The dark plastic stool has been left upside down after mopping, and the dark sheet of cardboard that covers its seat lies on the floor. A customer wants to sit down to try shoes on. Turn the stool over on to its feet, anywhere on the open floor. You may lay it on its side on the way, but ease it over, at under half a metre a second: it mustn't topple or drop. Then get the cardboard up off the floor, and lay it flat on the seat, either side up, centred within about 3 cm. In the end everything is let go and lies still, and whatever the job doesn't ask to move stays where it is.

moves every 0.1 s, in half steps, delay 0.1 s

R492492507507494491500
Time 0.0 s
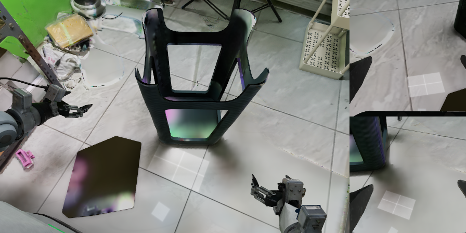C561 R568677299503559581600500496102e509606173 L414675369541558570585503448101e330619243

R485484514513488483500
R470478520519482473500
R461470528524476462500
R456466531528474460500
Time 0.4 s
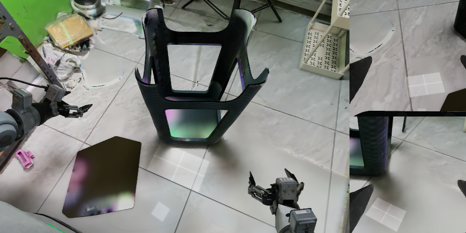C561 R565672303503549587598482506102e507606172 L414675369541558570585503448101e330619243

R457466530528474460500
R459468529528474460495
R461466532528474460495
R463466531528474460495
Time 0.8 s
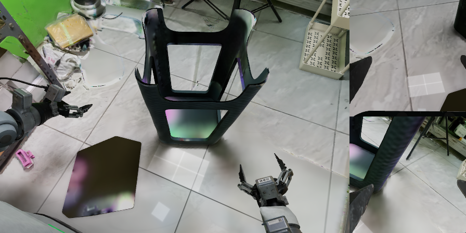C561 R556664309497529596585451518100e506608173 L414675369541558570585503448101e330619243

R464466533528474460500
R466466532529474462500
R466464532530474461500
R451474527526468457500e718330571
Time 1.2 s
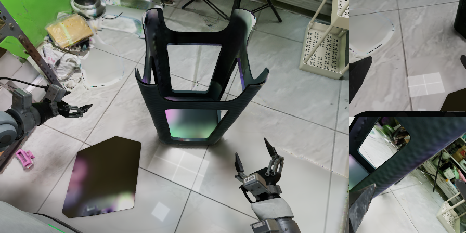C561 R550655317487510599564425517096e513607178 L414675369541558570585503448101e330619243

R435478520529462450500e657382584
R433474516532460444500e591442576
R434468523533462446500e543490565
R429472544531468454500
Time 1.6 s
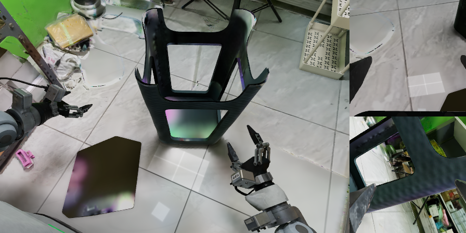C561 R539649323466499594533406511096e537592189 L414675369541558570585503448101e330619243

R421476559529474459500
R419484560524480470500
R423490555519484477500e506518550
R442496536514490485500e512502540
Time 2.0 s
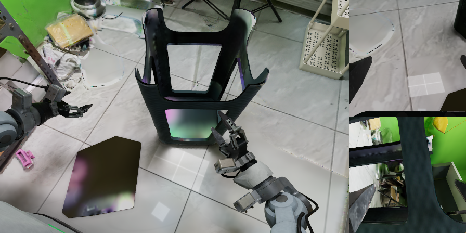C561 R522646333449494586505400496096e537598199 L414675369541558570585503448101e330619243

R459500522508492490500
R480502509502496496500
R494498506
hold
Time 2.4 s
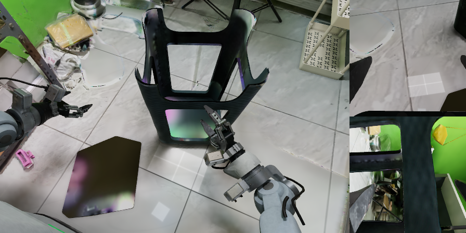C561 R516646338445493583500400491096e538599204 L414675369541558570585503448101e330619243

hold
hold
R484496524500500500486
R469492546500500500486
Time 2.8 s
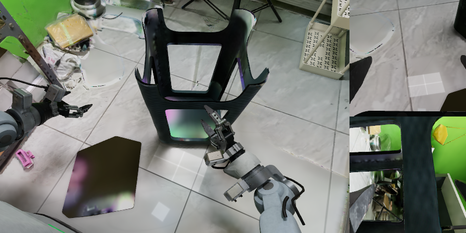C561 R515646338445493583499400492095e538599205 L414675369541558570585503448101e330619243

R457486558503498501479
R460486558503498501487e502510538
R476492535500500500460e505500525
R490498511499500498460
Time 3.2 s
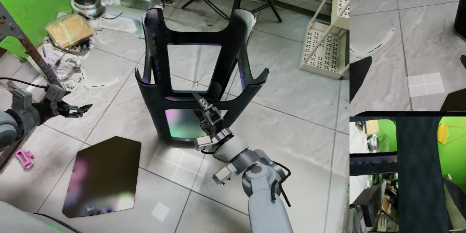C561 R509644349445493583500400491069e537602210 L414675369541558570585503448101e330619243

R499502498500500500460
R501498497501500502460
R500498500501500502460
R500498500500500500460
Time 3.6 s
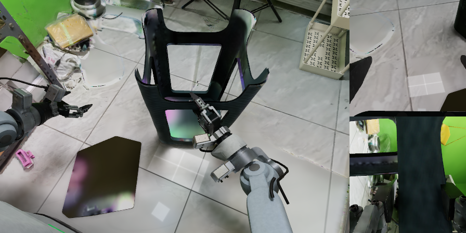C561 R508644349445493583499400491047e538601210 L414675369541558570585503448101e330619243

R502462527484500500490
R505428555468500500490
R509398567468498498490
R515386568471498498490e545436534
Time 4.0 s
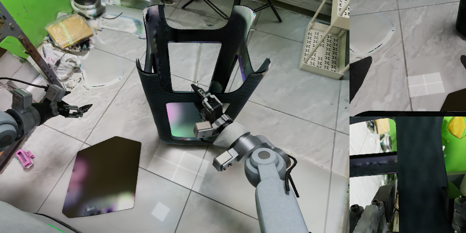C561 R509640356445509583500401511046e541596211 L414675369541558570585503448101e330619243

R524392565472502500490e541438538
R528400563475506501490
R531418556479514503490
R532432551480522502490
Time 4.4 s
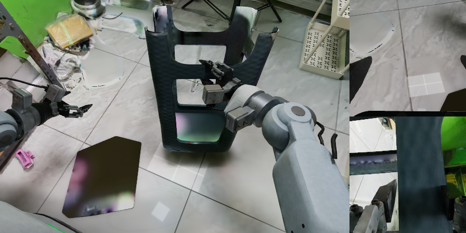C561 R515628366449531580501407537047e548587217 L414675369541558570585503448101e330619243

R533446541483526503490
R531450537487526505490
R531456533488528507490
R534460531488530507490
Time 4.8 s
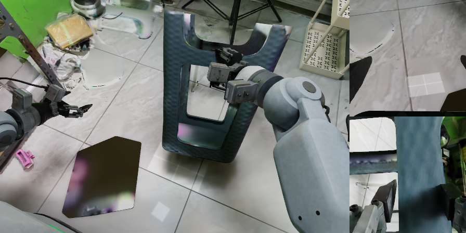C561 R524627372465546582513416552047e550584220 L414675369541558570585503448101e330619243

R536460530490530506490
R538460529491530508490
R541464527493530509490
R544468523493530509490
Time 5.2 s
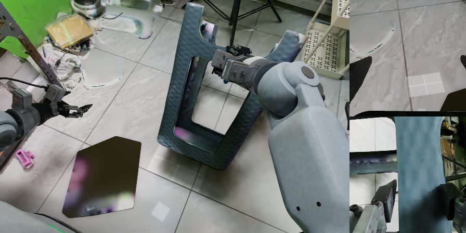C561 R533628374482556581530425559047e550584223 L414675369541558570585503448101e330619243

R549474520492532510490
R552476518493532511490
R559480516495532512490
R564484513495534512490
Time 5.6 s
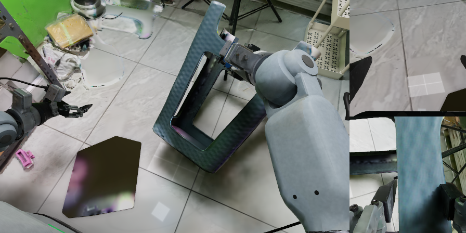C561 R542631375496564577549435557047e549585227 L414675369541558570585503448101e330619243

R568490509495532512490
R569494506495530512490
R549486508500520507490
R550486505501518509490e494512510
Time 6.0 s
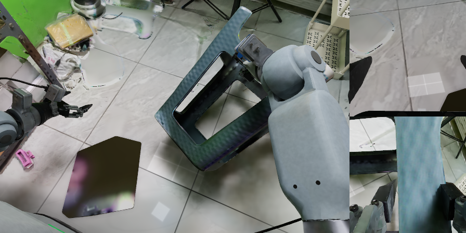C561 R555636374507570571566444549047e548587229 L414675369541558570585503448101e330619243

R559492502500522512490
R564500499499522510490
R563506493499520510490
R562512491500520512490
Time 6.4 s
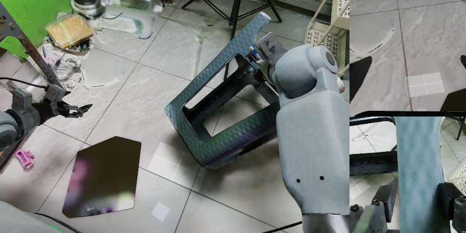C561 R565639372511573567577450541046e547588231 L414675369541558570585503448101e330619243

R565520487498520513490
R542514492498514508490
R540522488496512509490
R546532484496512514490
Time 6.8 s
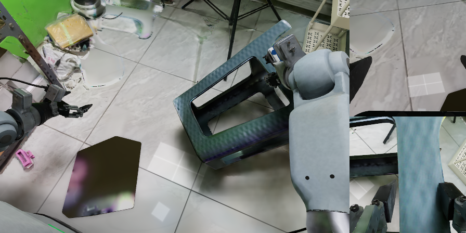C561 R576642369514575565584457532046e547589232 L414675369541558570585503448101e330619243

R557540478495516515490
R539530484496512509490
R537532488496510509490
R542540489496510514490
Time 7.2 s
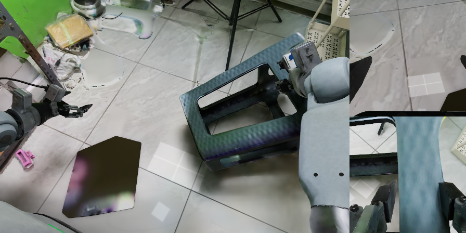C561 R585649366514578562590465525047e546590234 L414675369541558570585503448101e330619243

R549544485498510515490
R537532488497508511490
R528528493498506508490
R525524499498504508490
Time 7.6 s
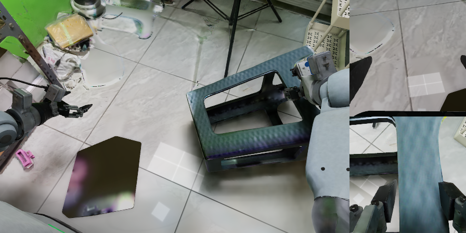C561 R594657363511580559594473519047e546590237 L414675369541558570585503448101e330619243

R522522498498502508490
R519518500500502507490
R510508501
R508506502
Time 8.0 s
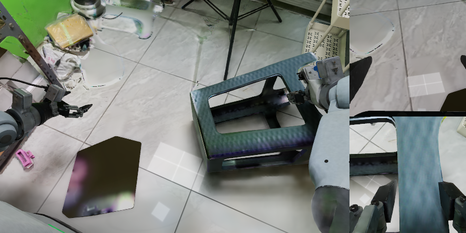C561 R598661362508581558596478518047e545590242 L414675369541558570585503448101e330619243

R508506505499498503490
R509508507500500504490
R509506504
R509506504500500504490
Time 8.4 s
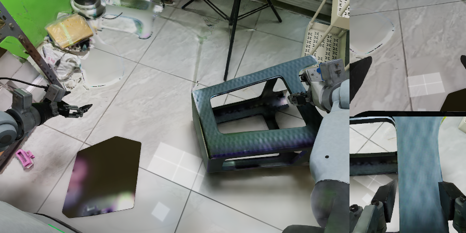C561 R600664362506581558597481517047e545589245 L414675369541558570585503448101e330619243

R509504507
R506500506
R501494506
R500494507
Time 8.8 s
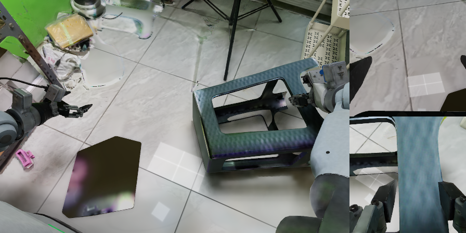C561 R601665362504582557597483517047e544589247 L414675369541558570585503448101e330619243

R500494507
R500492507
R500492507
R500494504
R500494504
R500494504
R500494504
R501496502
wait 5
R501498502501500502526
R500498500501500502526
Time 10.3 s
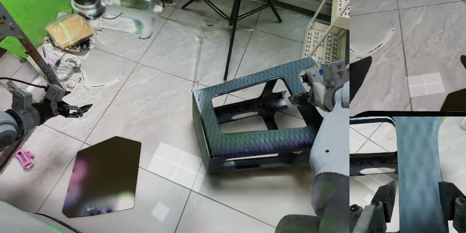C561 R601665362504582558597482518048e544588248 L414675369541558570585503448101e330619243

R501502497498502501523
R497520488494500501508
R497518490
R497510495
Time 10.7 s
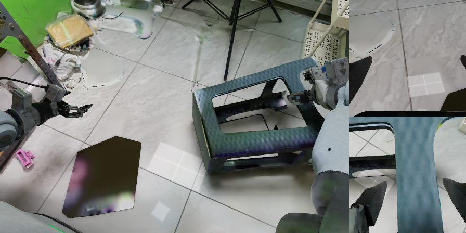C561 R602663363504581558597483517072e544588248 L414675369541558570585503448101e330619243

R499504498
R499504498
R498482485500500500505
R497460472500500500505
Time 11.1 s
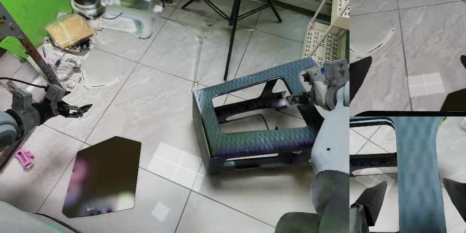C561 R601664362504582557597483518072e545588246 L414675369541558570585503448101e330619243

R486430448503500501514
R470412434504500502511
R426448446506498506509
R386492468509496511500
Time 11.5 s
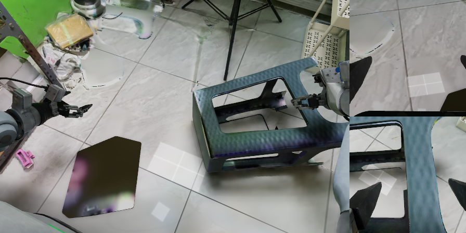C561 R598651351504581559598484516085e548587230 L414675369541558570585503448101e330619243

R361528473506494515500
R372528471505496513500
R373526473508496514500
R371528474508496514500
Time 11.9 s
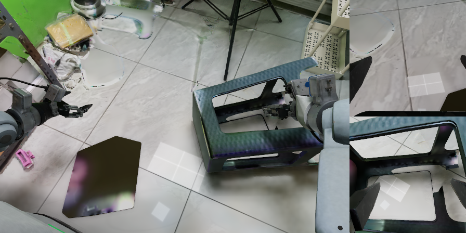C561 R572654346495577563598493517087e545591214 L414675369541558570585503448101e330619243

R373530470506498515500e484504437
R371526474506498515500e485498444
R373530470507496512500
R367530472508496514500
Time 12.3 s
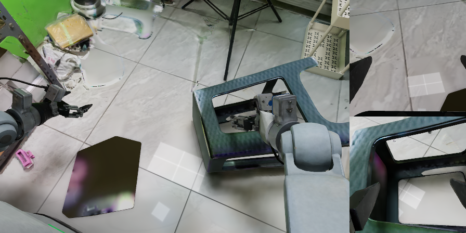C561 R547660341487573567598502518087e541594203 L414675369541558570585503448101e330619243

R391532485505498513500
R410534502503498510500e488514495
R453528514e503504512
R478526518
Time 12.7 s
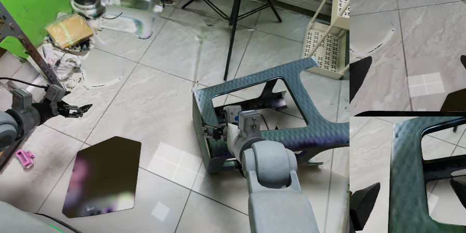C561 R527667340481569570598508519087e537598198 L414675369541558570585503448101e330619243

R500510516
R503504505
R504500500
hold
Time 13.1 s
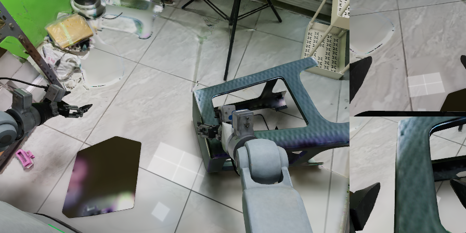C561 R525669342480569570598509519087e536599201 L414675369541558570585503448101e330619243

hold
R496520521500502500494
R488542542500502500494
R486532531
R491530531501500502489e502510534
R493540544502502499490e499514545
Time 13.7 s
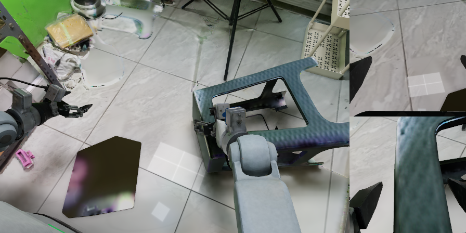C561 R523674348480569570598509519081e534604206 L414675369541558570585503448101e330619243

R490532529500500500493
R493512509500500500460
R505500501500500500460
R501500502500500500460
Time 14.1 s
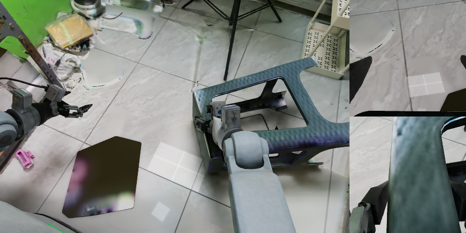C561 R522679352481568570598509518055e534605211 L414675369541558570585503448101e330619243

R501500502500500500460
R503500501500500500460
R503500501500500500460
R501500502
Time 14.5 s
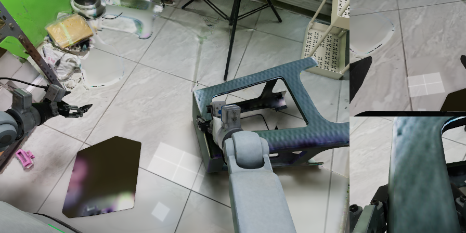C561 R522679352480568570598509519048e535605211 L414675369541558570585503448101e330619243

R500500500
R507486500499500503490
R513474502499500505490
R525450506499502510490
R536428514501502513490e535460507
R548404518501502518490e542448512
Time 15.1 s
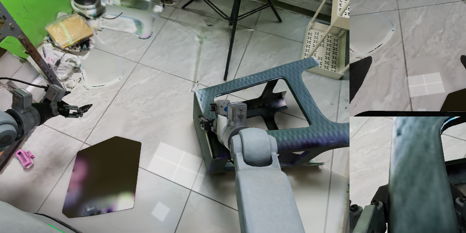C561 R524675351476569568597515518047e537603212 L414675369541558570585503448101e330619243

R552396518500500519490
R544384523500502523490
R537372527500504528490
R517368548503510528490e546424531
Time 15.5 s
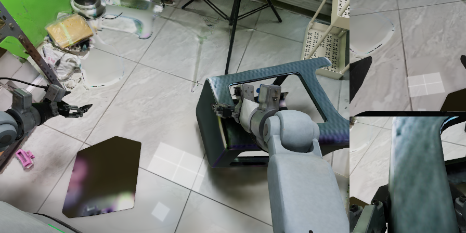C561 R532658353466567566593532516047e544593215 L414675369541558570585503448101e330619243

R500376567502516527490
R484390579503518521490
R480396591504520519490
R476400598504522519490e510476559
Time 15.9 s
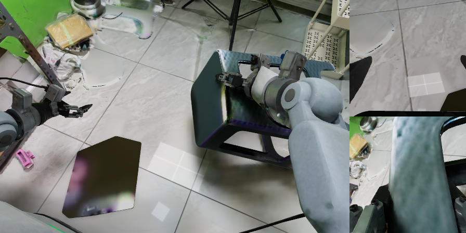C561 R532638365463561570586550502047e551582223 L414675369541558570585503448101e330619243

R475398603507524519490
R480400604510528517490
R485398604511532519490
R489398599514532520490e494494557
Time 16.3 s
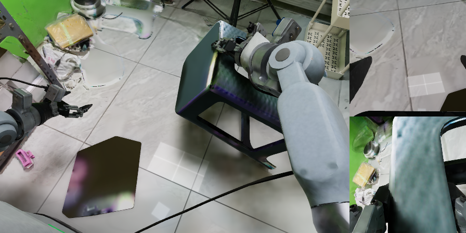C561 R529625383470557576578561484048e550581235 L414675369541558570585503448101e330619243

R491398594516532519490e496488556
R497412578514532515490
R494422569513532518490
R496424556515532517490
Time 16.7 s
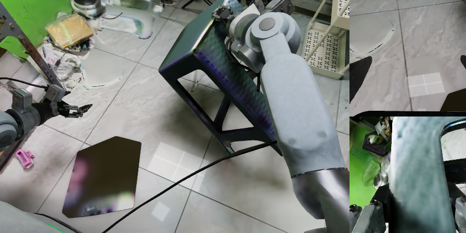C561 R529614399484550585563571470048e548583245 L414675369541558570585503448101e330619243

R496422549519532517490
R496430533519530517490
R496438521519530517490
R500442504521530516490
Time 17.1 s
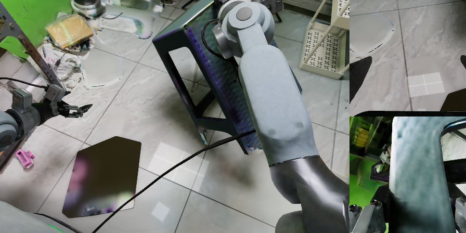C561 R530606407502543590546580461048e544587249 L414675369541558570585503448101e330619243

R500442493524528516490
R505444474525526515490
R506448464524524514490
R502454476518512508490e490526478
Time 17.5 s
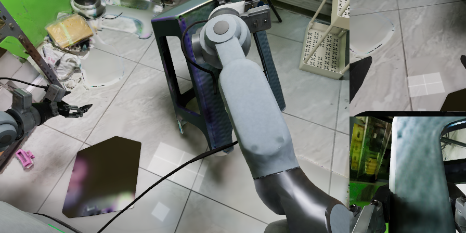C561 R533603403518534592528588462048e541593247 L414675369541558570585503448101e330619243

R505456481516506504490e493520476
R513454478516508504490
R512454477515506502490
R508454486514504501490
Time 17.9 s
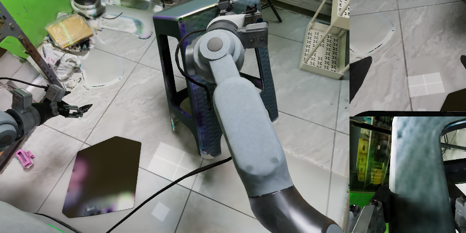C561 R534603397523530593521591465048e540597242 L414675369541558570585503448101e330619243

R507454491514502501490
R505454492514500501490
R508454490513502502490
R508454490513502502490
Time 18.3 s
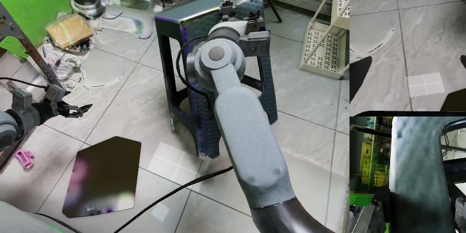C561 R536603394524528593519593468048e541598238 L414675369541558570585503448101e330619243

R507454491513502499490
R506454494513502499490
R504454500511500498490
R502452503511500498490
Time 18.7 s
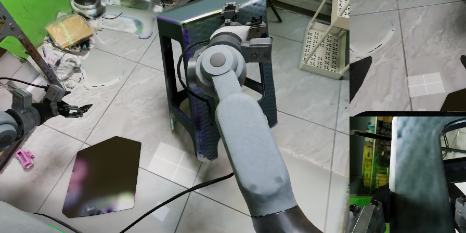C561 R537603392526526593517593469048e541598235 L414675369541558570585503448101e330619243

R500452504511500498490
R500452504511500498490
R500454504511498498490
R500454504511498498490
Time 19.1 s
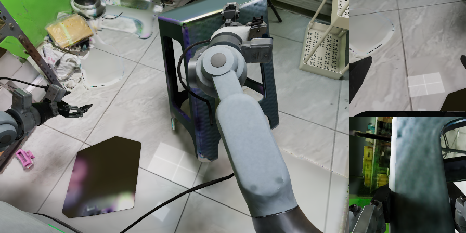C561 R537602392525526593517594470048e541598235 L414675369541558570585503448101e330619243

R502466503506500499490
R499482503
R498490501
R498492501
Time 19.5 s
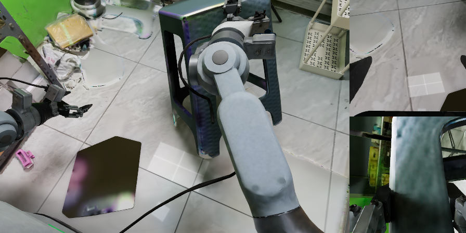C561 R537598392525523594518594472048e541598235 L414675369541558570585503448101e330619243

R500494500
R501496502
hold
hold
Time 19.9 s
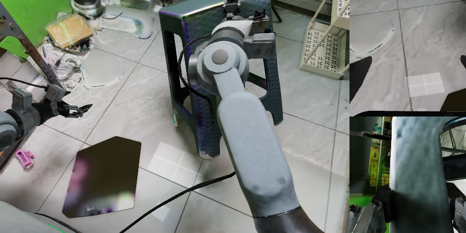C561 R537597392525523594518594473048e541598235 L414675369541558570585503448101e330619243

hold
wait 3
R500522500
R500546500
R501556497
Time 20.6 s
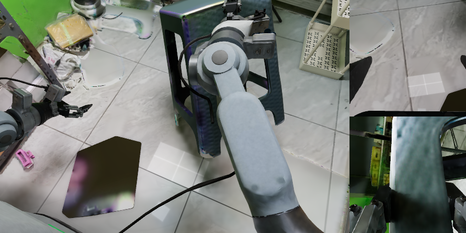C561 R538598393525521594518595474047e541599235 L414675369541558570585503448101e330619243

R498556497
R502534487501500502490
R507518477504500502490
R522516459506500506490
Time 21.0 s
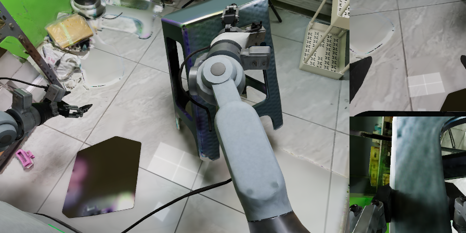C561 R538604392525520595518595475047e539600232 L414675369541558570585503448101e330619243

R528518449507500508490
R532520439507500508490
R533522434510500508490
R527522444507500508490e491504433
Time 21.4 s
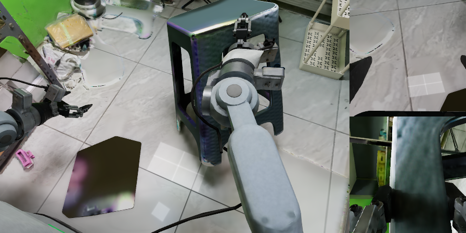C561 R544605382525514596513598483047e540600220 L414675369541558570585503448101e330619243

R527526444507500508490e488504437
R531528438510500508490
R535532433508500509490
R535534433508500509490
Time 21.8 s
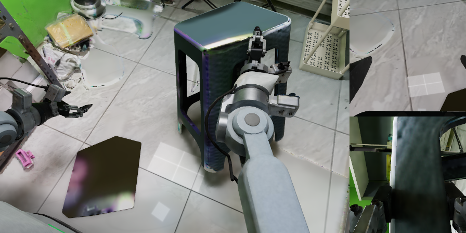C561 R551606371524506597508599492047e539599207 L414675369541558570585503448101e330619243

R535536433508500509490
R536538435508500509490
R538540435508500509490
R540542434508500509490e480496451
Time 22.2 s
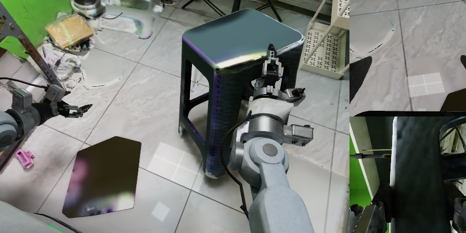C561 R558609359523498597503600501046e537595196 L414675369541558570585503448101e330619243

R538542435508502509490e476502456
R527536459504502507490
R521536464501500506490
R520536463503500505490
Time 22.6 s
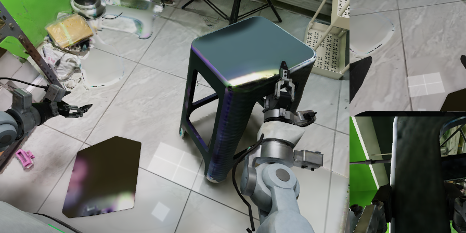C561 R564613349523492597499600509046e534595189 L414675369541558570585503448101e330619243

R523538463501502506490
R518534468501502506490
R514530476e483512487
R511530479e481514488
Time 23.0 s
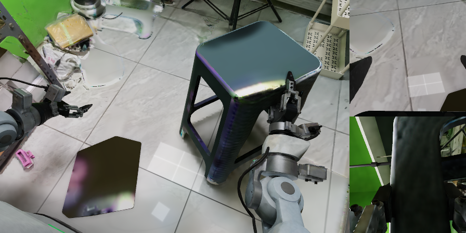C561 R567615344524488596496599513046e533595187 L414675369541558570585503448101e330619243

R510528482498500504490
R510530482
R509530483498500504490
R509530483
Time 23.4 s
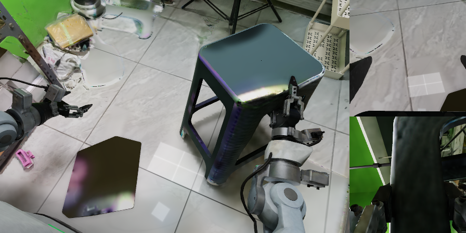C561 R568616341524486596495599515046e530597185 L414675369541558570585503448101e330619243

R510530482499500505490
R507528484e487510494
R503526489e487508494
R499522494
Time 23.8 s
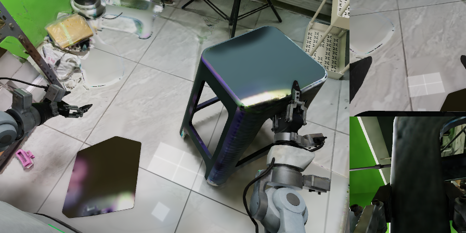C561 R570618339524485596494598517046e529598185 L414675369541558570585503448101e330619243

R498520497
R498520497
R498520497
R498520497
R498518497
R498518497
R499516498
R499514498
R499514498
R499512498
R499512498
R497512499
R497510499
R497510499
R497508499
R497508499
R496508500
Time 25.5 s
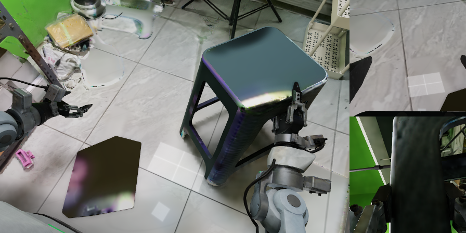C561 R570618339524486596493598516047e529598184 L414675369541558570585503448101e330619243

R496508500
R496508500
R496508500
R496508500
R496508500
R496508500497500499526
R496508500497500499526
R494502501500498500523
R501484502504500500508
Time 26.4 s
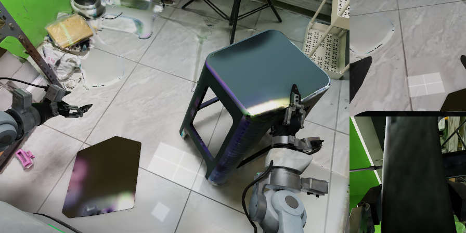C561 R570622338524489596493599513067e529598184 L414675369541558570585503448101e330619243

R503486501
R501488502
R501492502
R498494501
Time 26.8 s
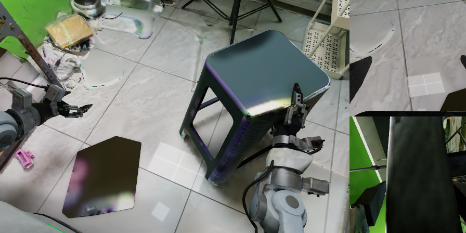C561 R570621338524488596493599514071e529598184 L414675369541558570585503448101e330619243

R492498475502498496505
R486502448501496495505
R476522408498492492513
R466526380498490489511
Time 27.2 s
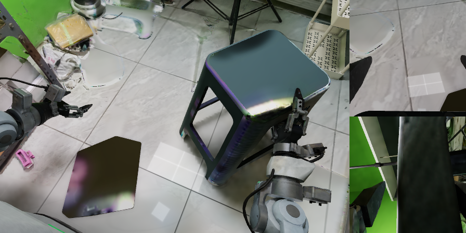C561 R568619331522485596496598517077e528594179 L414675369541558570585503448101e329619244

R448548384497480479513 Le486494511
R431560399497472467508e486474464 Le485494514
R431572431498468462505e490506494
R432576459499468459500
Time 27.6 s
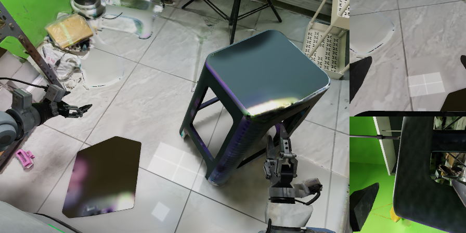C561 R554626311501481598512597519091e527586171 L414675369541558570585503448101e328619244

R428574477501466458500 L494508490497498499494
R428572480501464458500 L488516479494494501494
R428572480500464456500 L483524471490492503488
R427568483500464456500 L484524470489492502491e489488490
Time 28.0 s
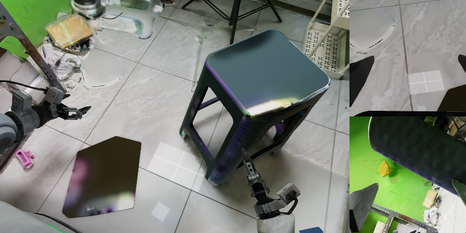C561 R537640305469484594537589527091e529590176 L412677366538561570586503450095e328618243

R426568481501464458500 L477532460488488503482e486486485
R426566481502464457500 L470540450486488504486
R424566482502464457500 L473546442483488503479
R422564481502464457500 L469546444483486503485
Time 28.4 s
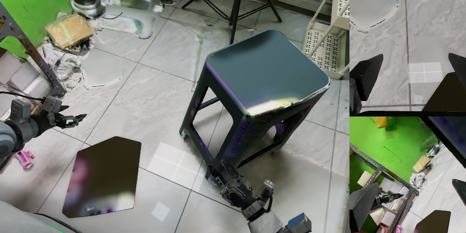C561 R521654301441498581554573541091e532593183 L408684358532567567590500457076e328616239

R422564481502462457500 L466542446484486505478e491484480
R420562482502462457500 L466542446484486505485e482482490
R420558482502462457500 L469544444484488505479
R416558480503462459500 L469546444483486503485
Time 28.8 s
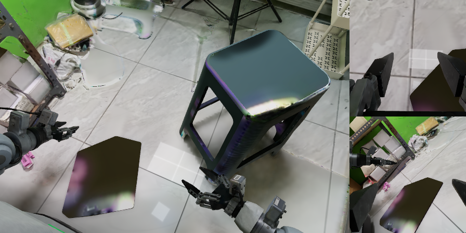C561 R504668297424520562561553558091e535594188 L401692348523575562594498467051e328614233

R417558482503462459500 L466546443481484504478e489488490
R416558480502462457500 L466544446482486506485e479486501
R415556483503462459500 L471546447485488506480
R415556483503460459500 L472550445484486505486
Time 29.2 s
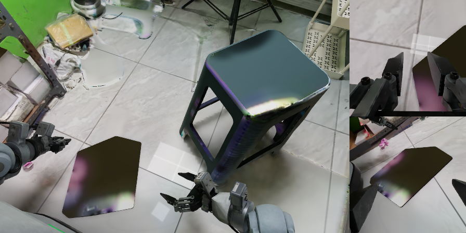C561 R488681292420545541557532576091e537593191 L395701338515582555597498477027e327612231

R419560492503460459500 L474554444481486504483e489494504
R422562502504460460500 L471554447481486504489e481496518
R431574517504462460500 L481552465487490505493
R438582529503462459500 L493554472489492504500
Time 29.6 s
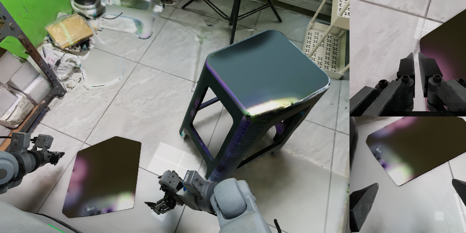C561 R474696291430569519540515591091e535599199 L390711328508589546599498487006e327612231

R450592546503462459507 L501554478489492502496e500518532
R459600557503462459507 L501554483489492502500e495520543
R472596554503466461507e448560605 L500542493493496504500
R476588547501470467500e448548596 L503530494495496503500
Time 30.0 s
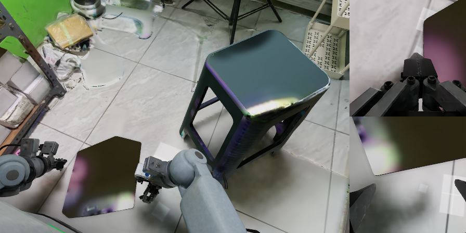C561 R465715301452588506516502599098e528612218 L390721324504592540600499493000e329615235

R487564529498480478500 L501522495497496502500e491508531
R494542513498488485500 L500520493497496502500e483506538
R504524502499496491500 L496512498
R501510497 L498506497
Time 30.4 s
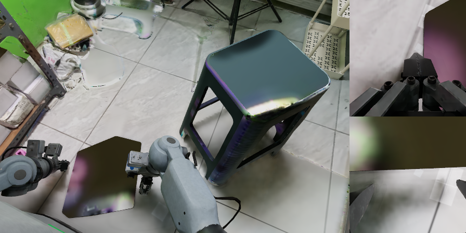C561 R462726307465594501503500600100e521618231 L391725323502592538600499496000e329617239

R504506495 L495502499
R504504495 L495502499
R502504496 L495502499
R502504496 L494502497
R502504496 L496502498
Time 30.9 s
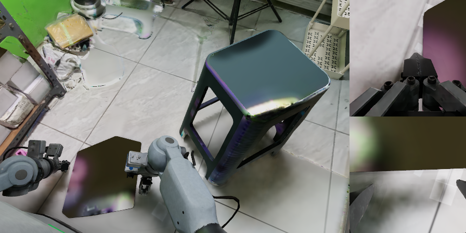C561 R462726307465594501503500600100e521619232 L391725323502593538600500496000e329617240

R502504496
hold
hold
hold
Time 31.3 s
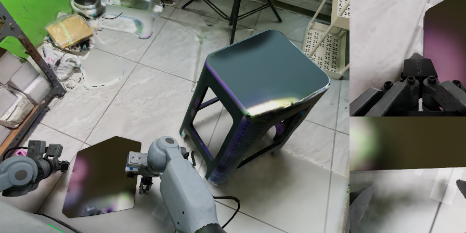C561 R462727307466594501503500600100e521619232 L391726323502593538600500496000e328617240

hold
R495508499 L500508500
R492516498 L503514501499502498500
R487516498 L504514500
R487514498 L501512502e492502521
R488512500498498501500 L503512501e491502524
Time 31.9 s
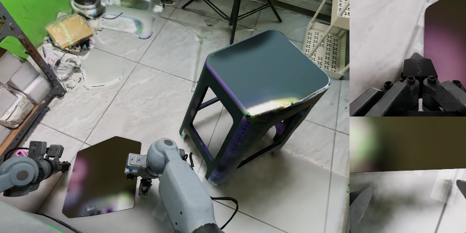C561 R462730307466594501503501600100e520619232 L391728323503593537600499495000e328618241

R488512500 L502510503
R494510501 L504510500
R498508504 L503510501
R498506501 L503506501
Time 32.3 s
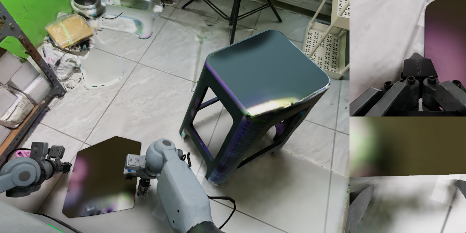C561 R460732307465594500502501600101e518620233 L391730323503593538600499495000e327618244

R500500500 L500500500
R500500500 L500500500
hold
hold
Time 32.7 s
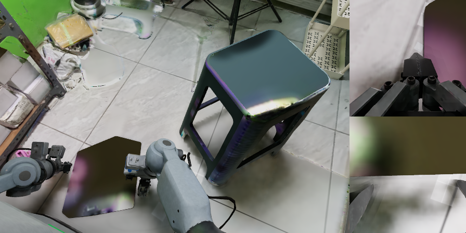C561 R460732307466594500502501600101e518620233 L392730323503593537600499495000e327618244

hold
L501502502
L501508502
L502506499
L500506496
L500500500
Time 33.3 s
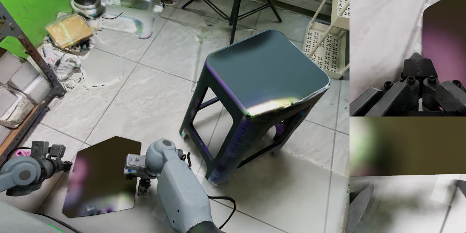C561 R460732307466594500502501600101e518620233 L392729324503593538600499495000e327618244

L500500500
hold
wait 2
L507500500
L514498501
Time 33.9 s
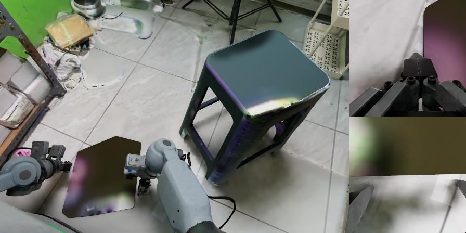C561 R460732307466594500502501600101e518620233 L392730324503593537600499495000e328618244

L525498499
L533500497
L527500495
L517500497e498504513
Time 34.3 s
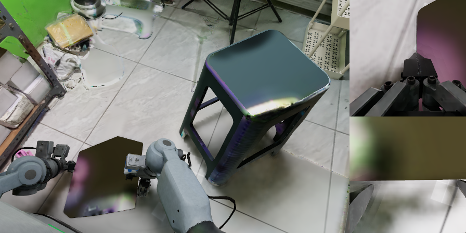C561 R460732307466594500502501600101e518620233 L395729324502593538600500495000e330620245

L516500495e493500516
R500498500 L516500495
R502490499504494507500 L515498494
R503482501507488512500 L515498494
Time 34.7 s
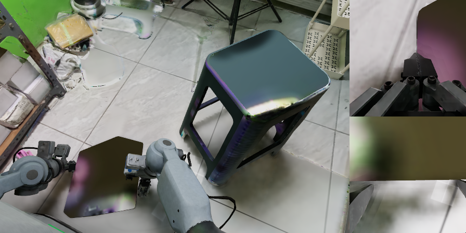C561 R461732306465594499501501600101e519620233 L396730324501593538600501495000e330620246

R500476504509486515500 L511498496
R496474509509486515500 L506498499
R493478509511492519500 L506498499
R490480511514496520500 L506498499
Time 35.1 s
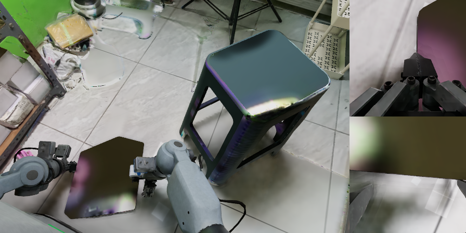C561 R462728306456590501492496600101e522618231 L397730324502593537600500495000e330620247

R489484504514498520500 L504500500e493498511
R485486502515498521500 Le491498512
R483486503517498520500
R482486501517500518500
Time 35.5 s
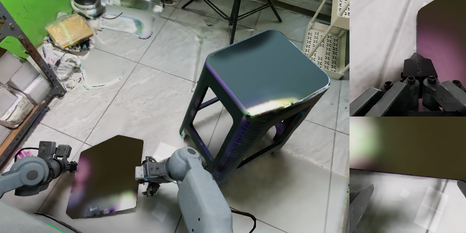C561 R462726307445583509492484598101e524616227 L397729324502593537600499495000e329620248

R480486502517500518500
R480486502520500518500
R477484504520510518500
R472484500516518516500
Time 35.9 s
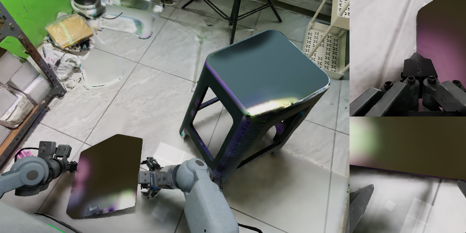C561 R461724309437575521497470595101e525616221 L397729324502593537600499495000e329620248

R469482499518522515500
R469478502521522516500
R468480500520522514500
R468480500521522511500
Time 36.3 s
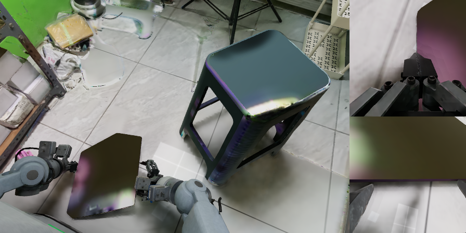C561 R458722310436565542516458589101e523616211 L398729324503593537600499495000e329620248

R486482496511512507500
R505484492
R502476499514490501500
R494470501526482496500
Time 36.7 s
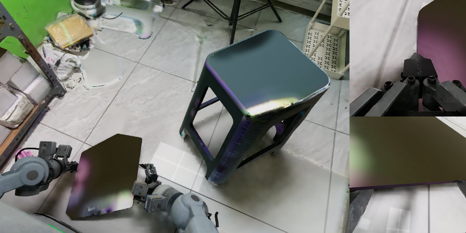C561 R457720309437559551522451584101e522615206 L398730323503593537600499495000e329620248

R491474496527480495495 L495500503
R491474493529480494495 L495500503
R493476492529480494493 L497500502e493498509
R492476491528482497495 Le493498509
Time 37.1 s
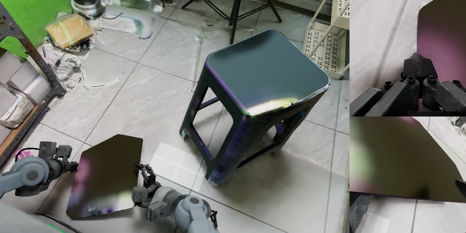C561 R455715308431551552508434575097e523614205 L398730323503593537600499495000e329620248

R493478492528484497494
R494480490529484494500
R495482484532482495483e520488518
R496486481533482497484e520490526
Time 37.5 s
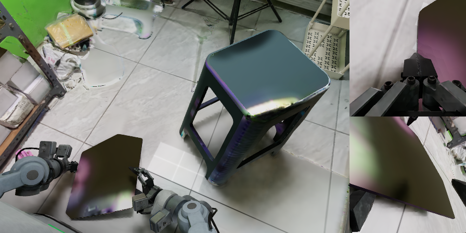C561 R453711306426541554497419558089e524614206 L398729324503593537600499495000e328620249

R499494479533482497474
R498496480533484497482
R501498486536486497474
R500498488536486497481
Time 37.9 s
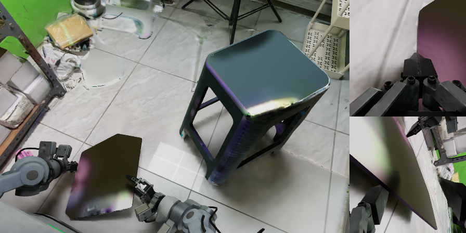C561 R453709302421530553488407535060e526613210 L398730324503593537600499495000e328620249

R501506490530490492470e499506526
R501508495525494487478e501502518
R496504493517494493486
R496504498517494493478
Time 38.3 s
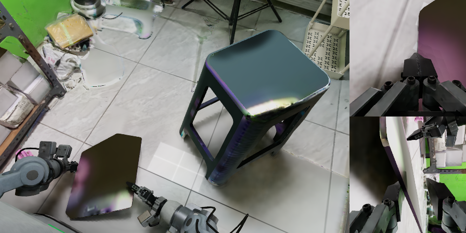C561 R453711299419524553480403514029e525615214 L398730324503593537600499495000e328620249

R497508499525492487481
R498504501517496493488
R499500503504500500489
R499494503501500502491
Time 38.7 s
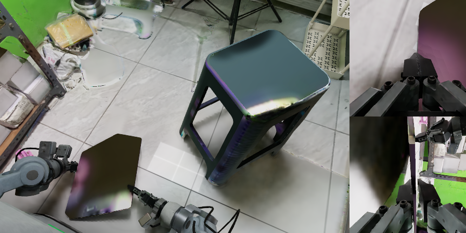C561 R453713299418523553474403502007e524616215 L398730324503593537600499495000e328620249

R498494504501500502495
R497494502501500502495
R497494502501500502495
R497494502
R497494502
R498496501
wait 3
R513474506 L486492499
R527450510502500503495 L472484500
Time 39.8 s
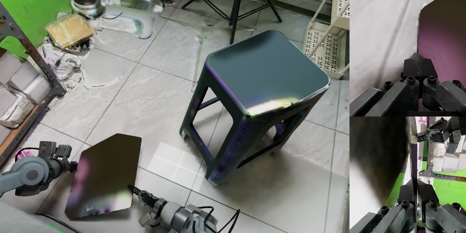C561 R453711299418523553475403502006e525615214 L397729324503593537600499495000e327620249

R550416517503502505495 L467476503
R564394522501504506495 L471470506
R564380522501504506495 L477464509
R553374522503502505495 L482462508
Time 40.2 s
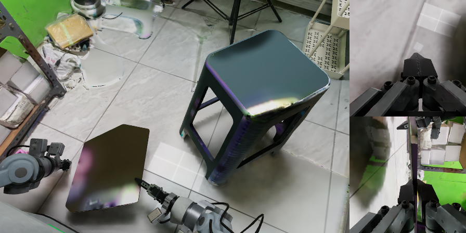C561 R463694301418518555480402502006e534605209 L392725324503593537600499495000e323616249

R536370518503502505495 L487460510
R526366517502504508495 L487460510
R517364513502502508495 L491476508
R513366511502502508495 L495492503e485492514
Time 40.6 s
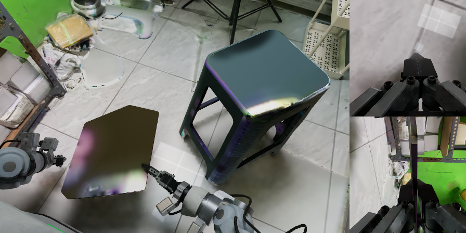C561 R471667305419513557485401502006e543590202 L390718326503593537600499495000e319614249

R513366511504502507495 L496500498e487494517
R513364511503502505495
R513364511501502506495
R513364511502502508495
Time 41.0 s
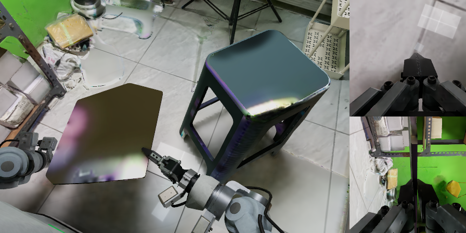C561 R474639307420508560492400502006e548574196 L389717326503593537600499495000e318613250

R521368511503504505495
R526370513503506505495
R555386514503516505495
R581404515502526503495 Le491496512
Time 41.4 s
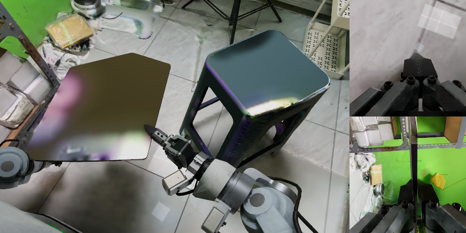C561 R480612310423501564498400500006e550556191 L389717326503593537600499495000e318613251

R609446515500536500495 Le490496515
R623478516500540500495
R632512510497542499495
R636526510496544498495
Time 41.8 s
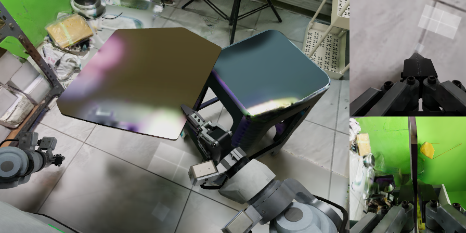C561 R503600314443498582501400499006e549539187 L389717326503593537600499495000e317612252

R638532509496544498495
R638530509498542497495
R639530511498544497495e503494510
R637528512497544499495e506500510
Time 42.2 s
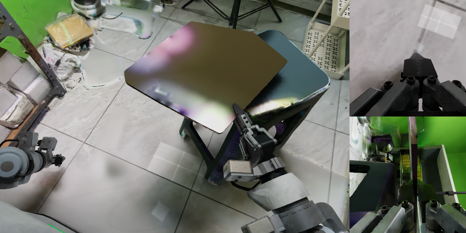C561 R531605317472499596500400499006e548536187 L389717326503593537600499495000e317612252

R619524509497538499495
R607520509498534497495
R573514506499522498495
R545508506499512498495
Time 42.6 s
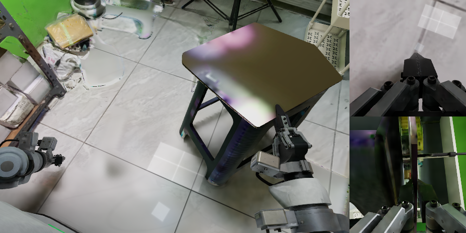C561 R554609319498500600500400500006e549537188 L389717326503593537600499495000e317612252

R524504505499506498495
R511500503
R505500501
R505500501
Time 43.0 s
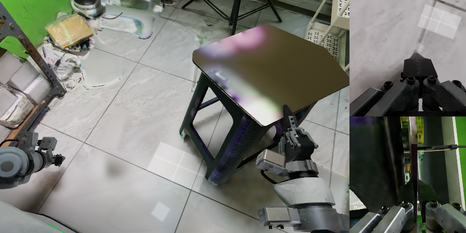C561 R558610319502500600500400500006e549538188 L389717326503593537600499495000e317612252

R505500501
R504500500
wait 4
R502510499
R502516499
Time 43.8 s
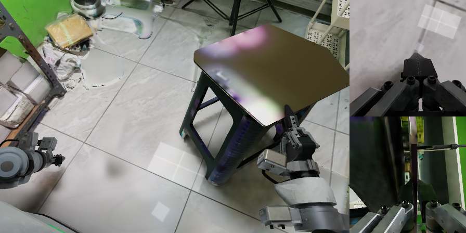C561 R559610319502500600500400500006e549539188 L389717326503593537600499495000e317612252

R502520499500498500495
R501518497
R502518496
R499514498
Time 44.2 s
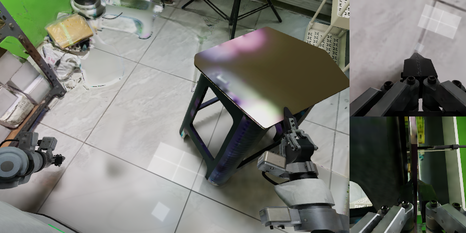C561 R560613319502500600499400500006e549541188 L389717326503593537600499495000e317612252

R499514498
R498516497
R498514497
R496508498
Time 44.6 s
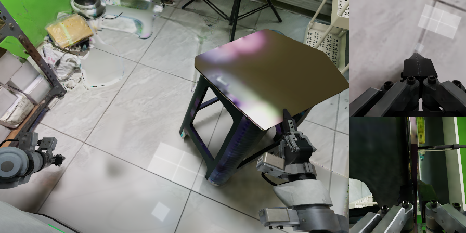C561 R560615319502500600499400500006e550543189 L389717326503593537600499495000e317612252

R496504498
R496504498
R496504498
R496504498
R496504498
hold
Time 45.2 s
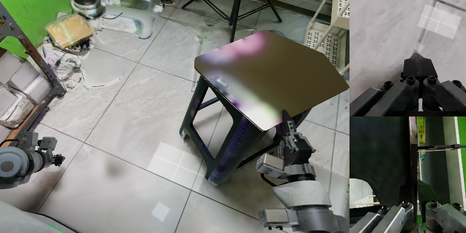C561 R560615319502500600500400500006e550544189 L389717326503593537600499495000e317612252

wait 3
R501498497500498500514 L500500500500500500540
R500494496500498500511 L500500500500500500540
R505494492499500498528 L500500500500500500540
R503498489499502498522 L500500500500500500540
R503502461500502500540 L500500500500500500540
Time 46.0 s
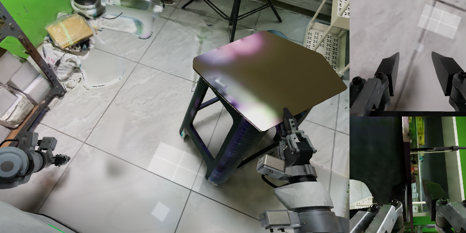C561 R559613318501499600499400499026e549542189 L389717326503593537600499495046e317612252

R500510437498500501533 L500500500500500500540
R502510436496500500522 L500500500500500500534
R500504465498500501507 L500500500500500500520
R500500472498500501539 L500500500500500500509
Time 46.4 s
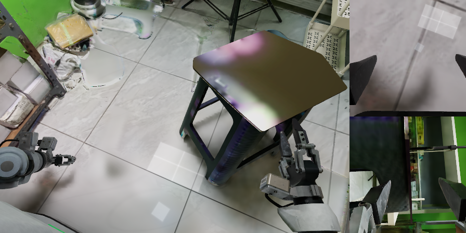C561 R559614308501500600499400500063e549536189 L389717326503593537600499495095e317612252

R502496471500500500538
R503498470500500500528
R500500477498500501510
R502498480 Le493496509
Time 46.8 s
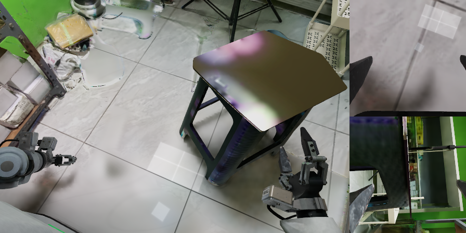C561 R559614303501500600500400500101e548533189 L389717326503593537600499495100e317612253

R501496483 Le493496509
R502498485
R502498485
R501498486
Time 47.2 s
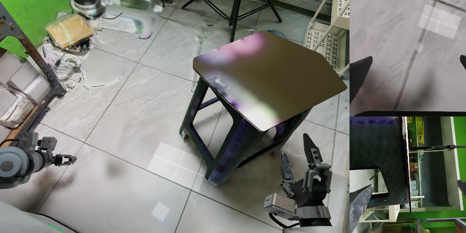C561 R559613300501500600500400500101e548530189 L389717326503593537600499495100e316612253

R501500490
R501500495
hold
hold
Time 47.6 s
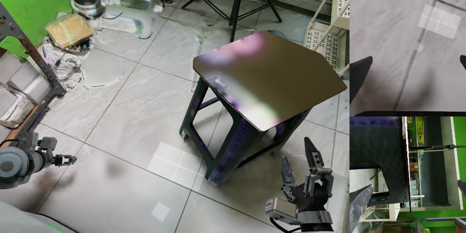C561 R559613298501500600500400500101e548529190 L389717326503593537600499495100e316612253

hold
hold
hold
hold
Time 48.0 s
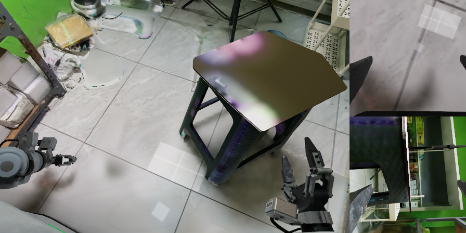C561 R559613298501500600500400500101e548529190 L389717326503593537600499495100e316612254

hold
hold
hold
hold
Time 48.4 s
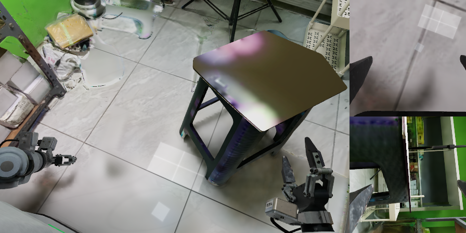C561 R559613298501500600500400500101e548529190 L389717326503593537600499495100e316612254

hold
hold
hold
hold
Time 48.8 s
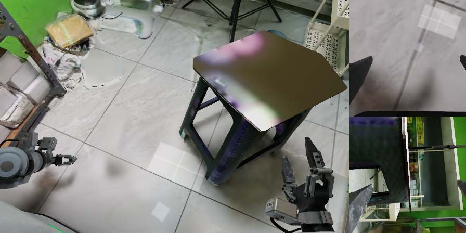C561 R559613298501500600500400500101e548529190 L389717326503593537600499495100e316612254

done
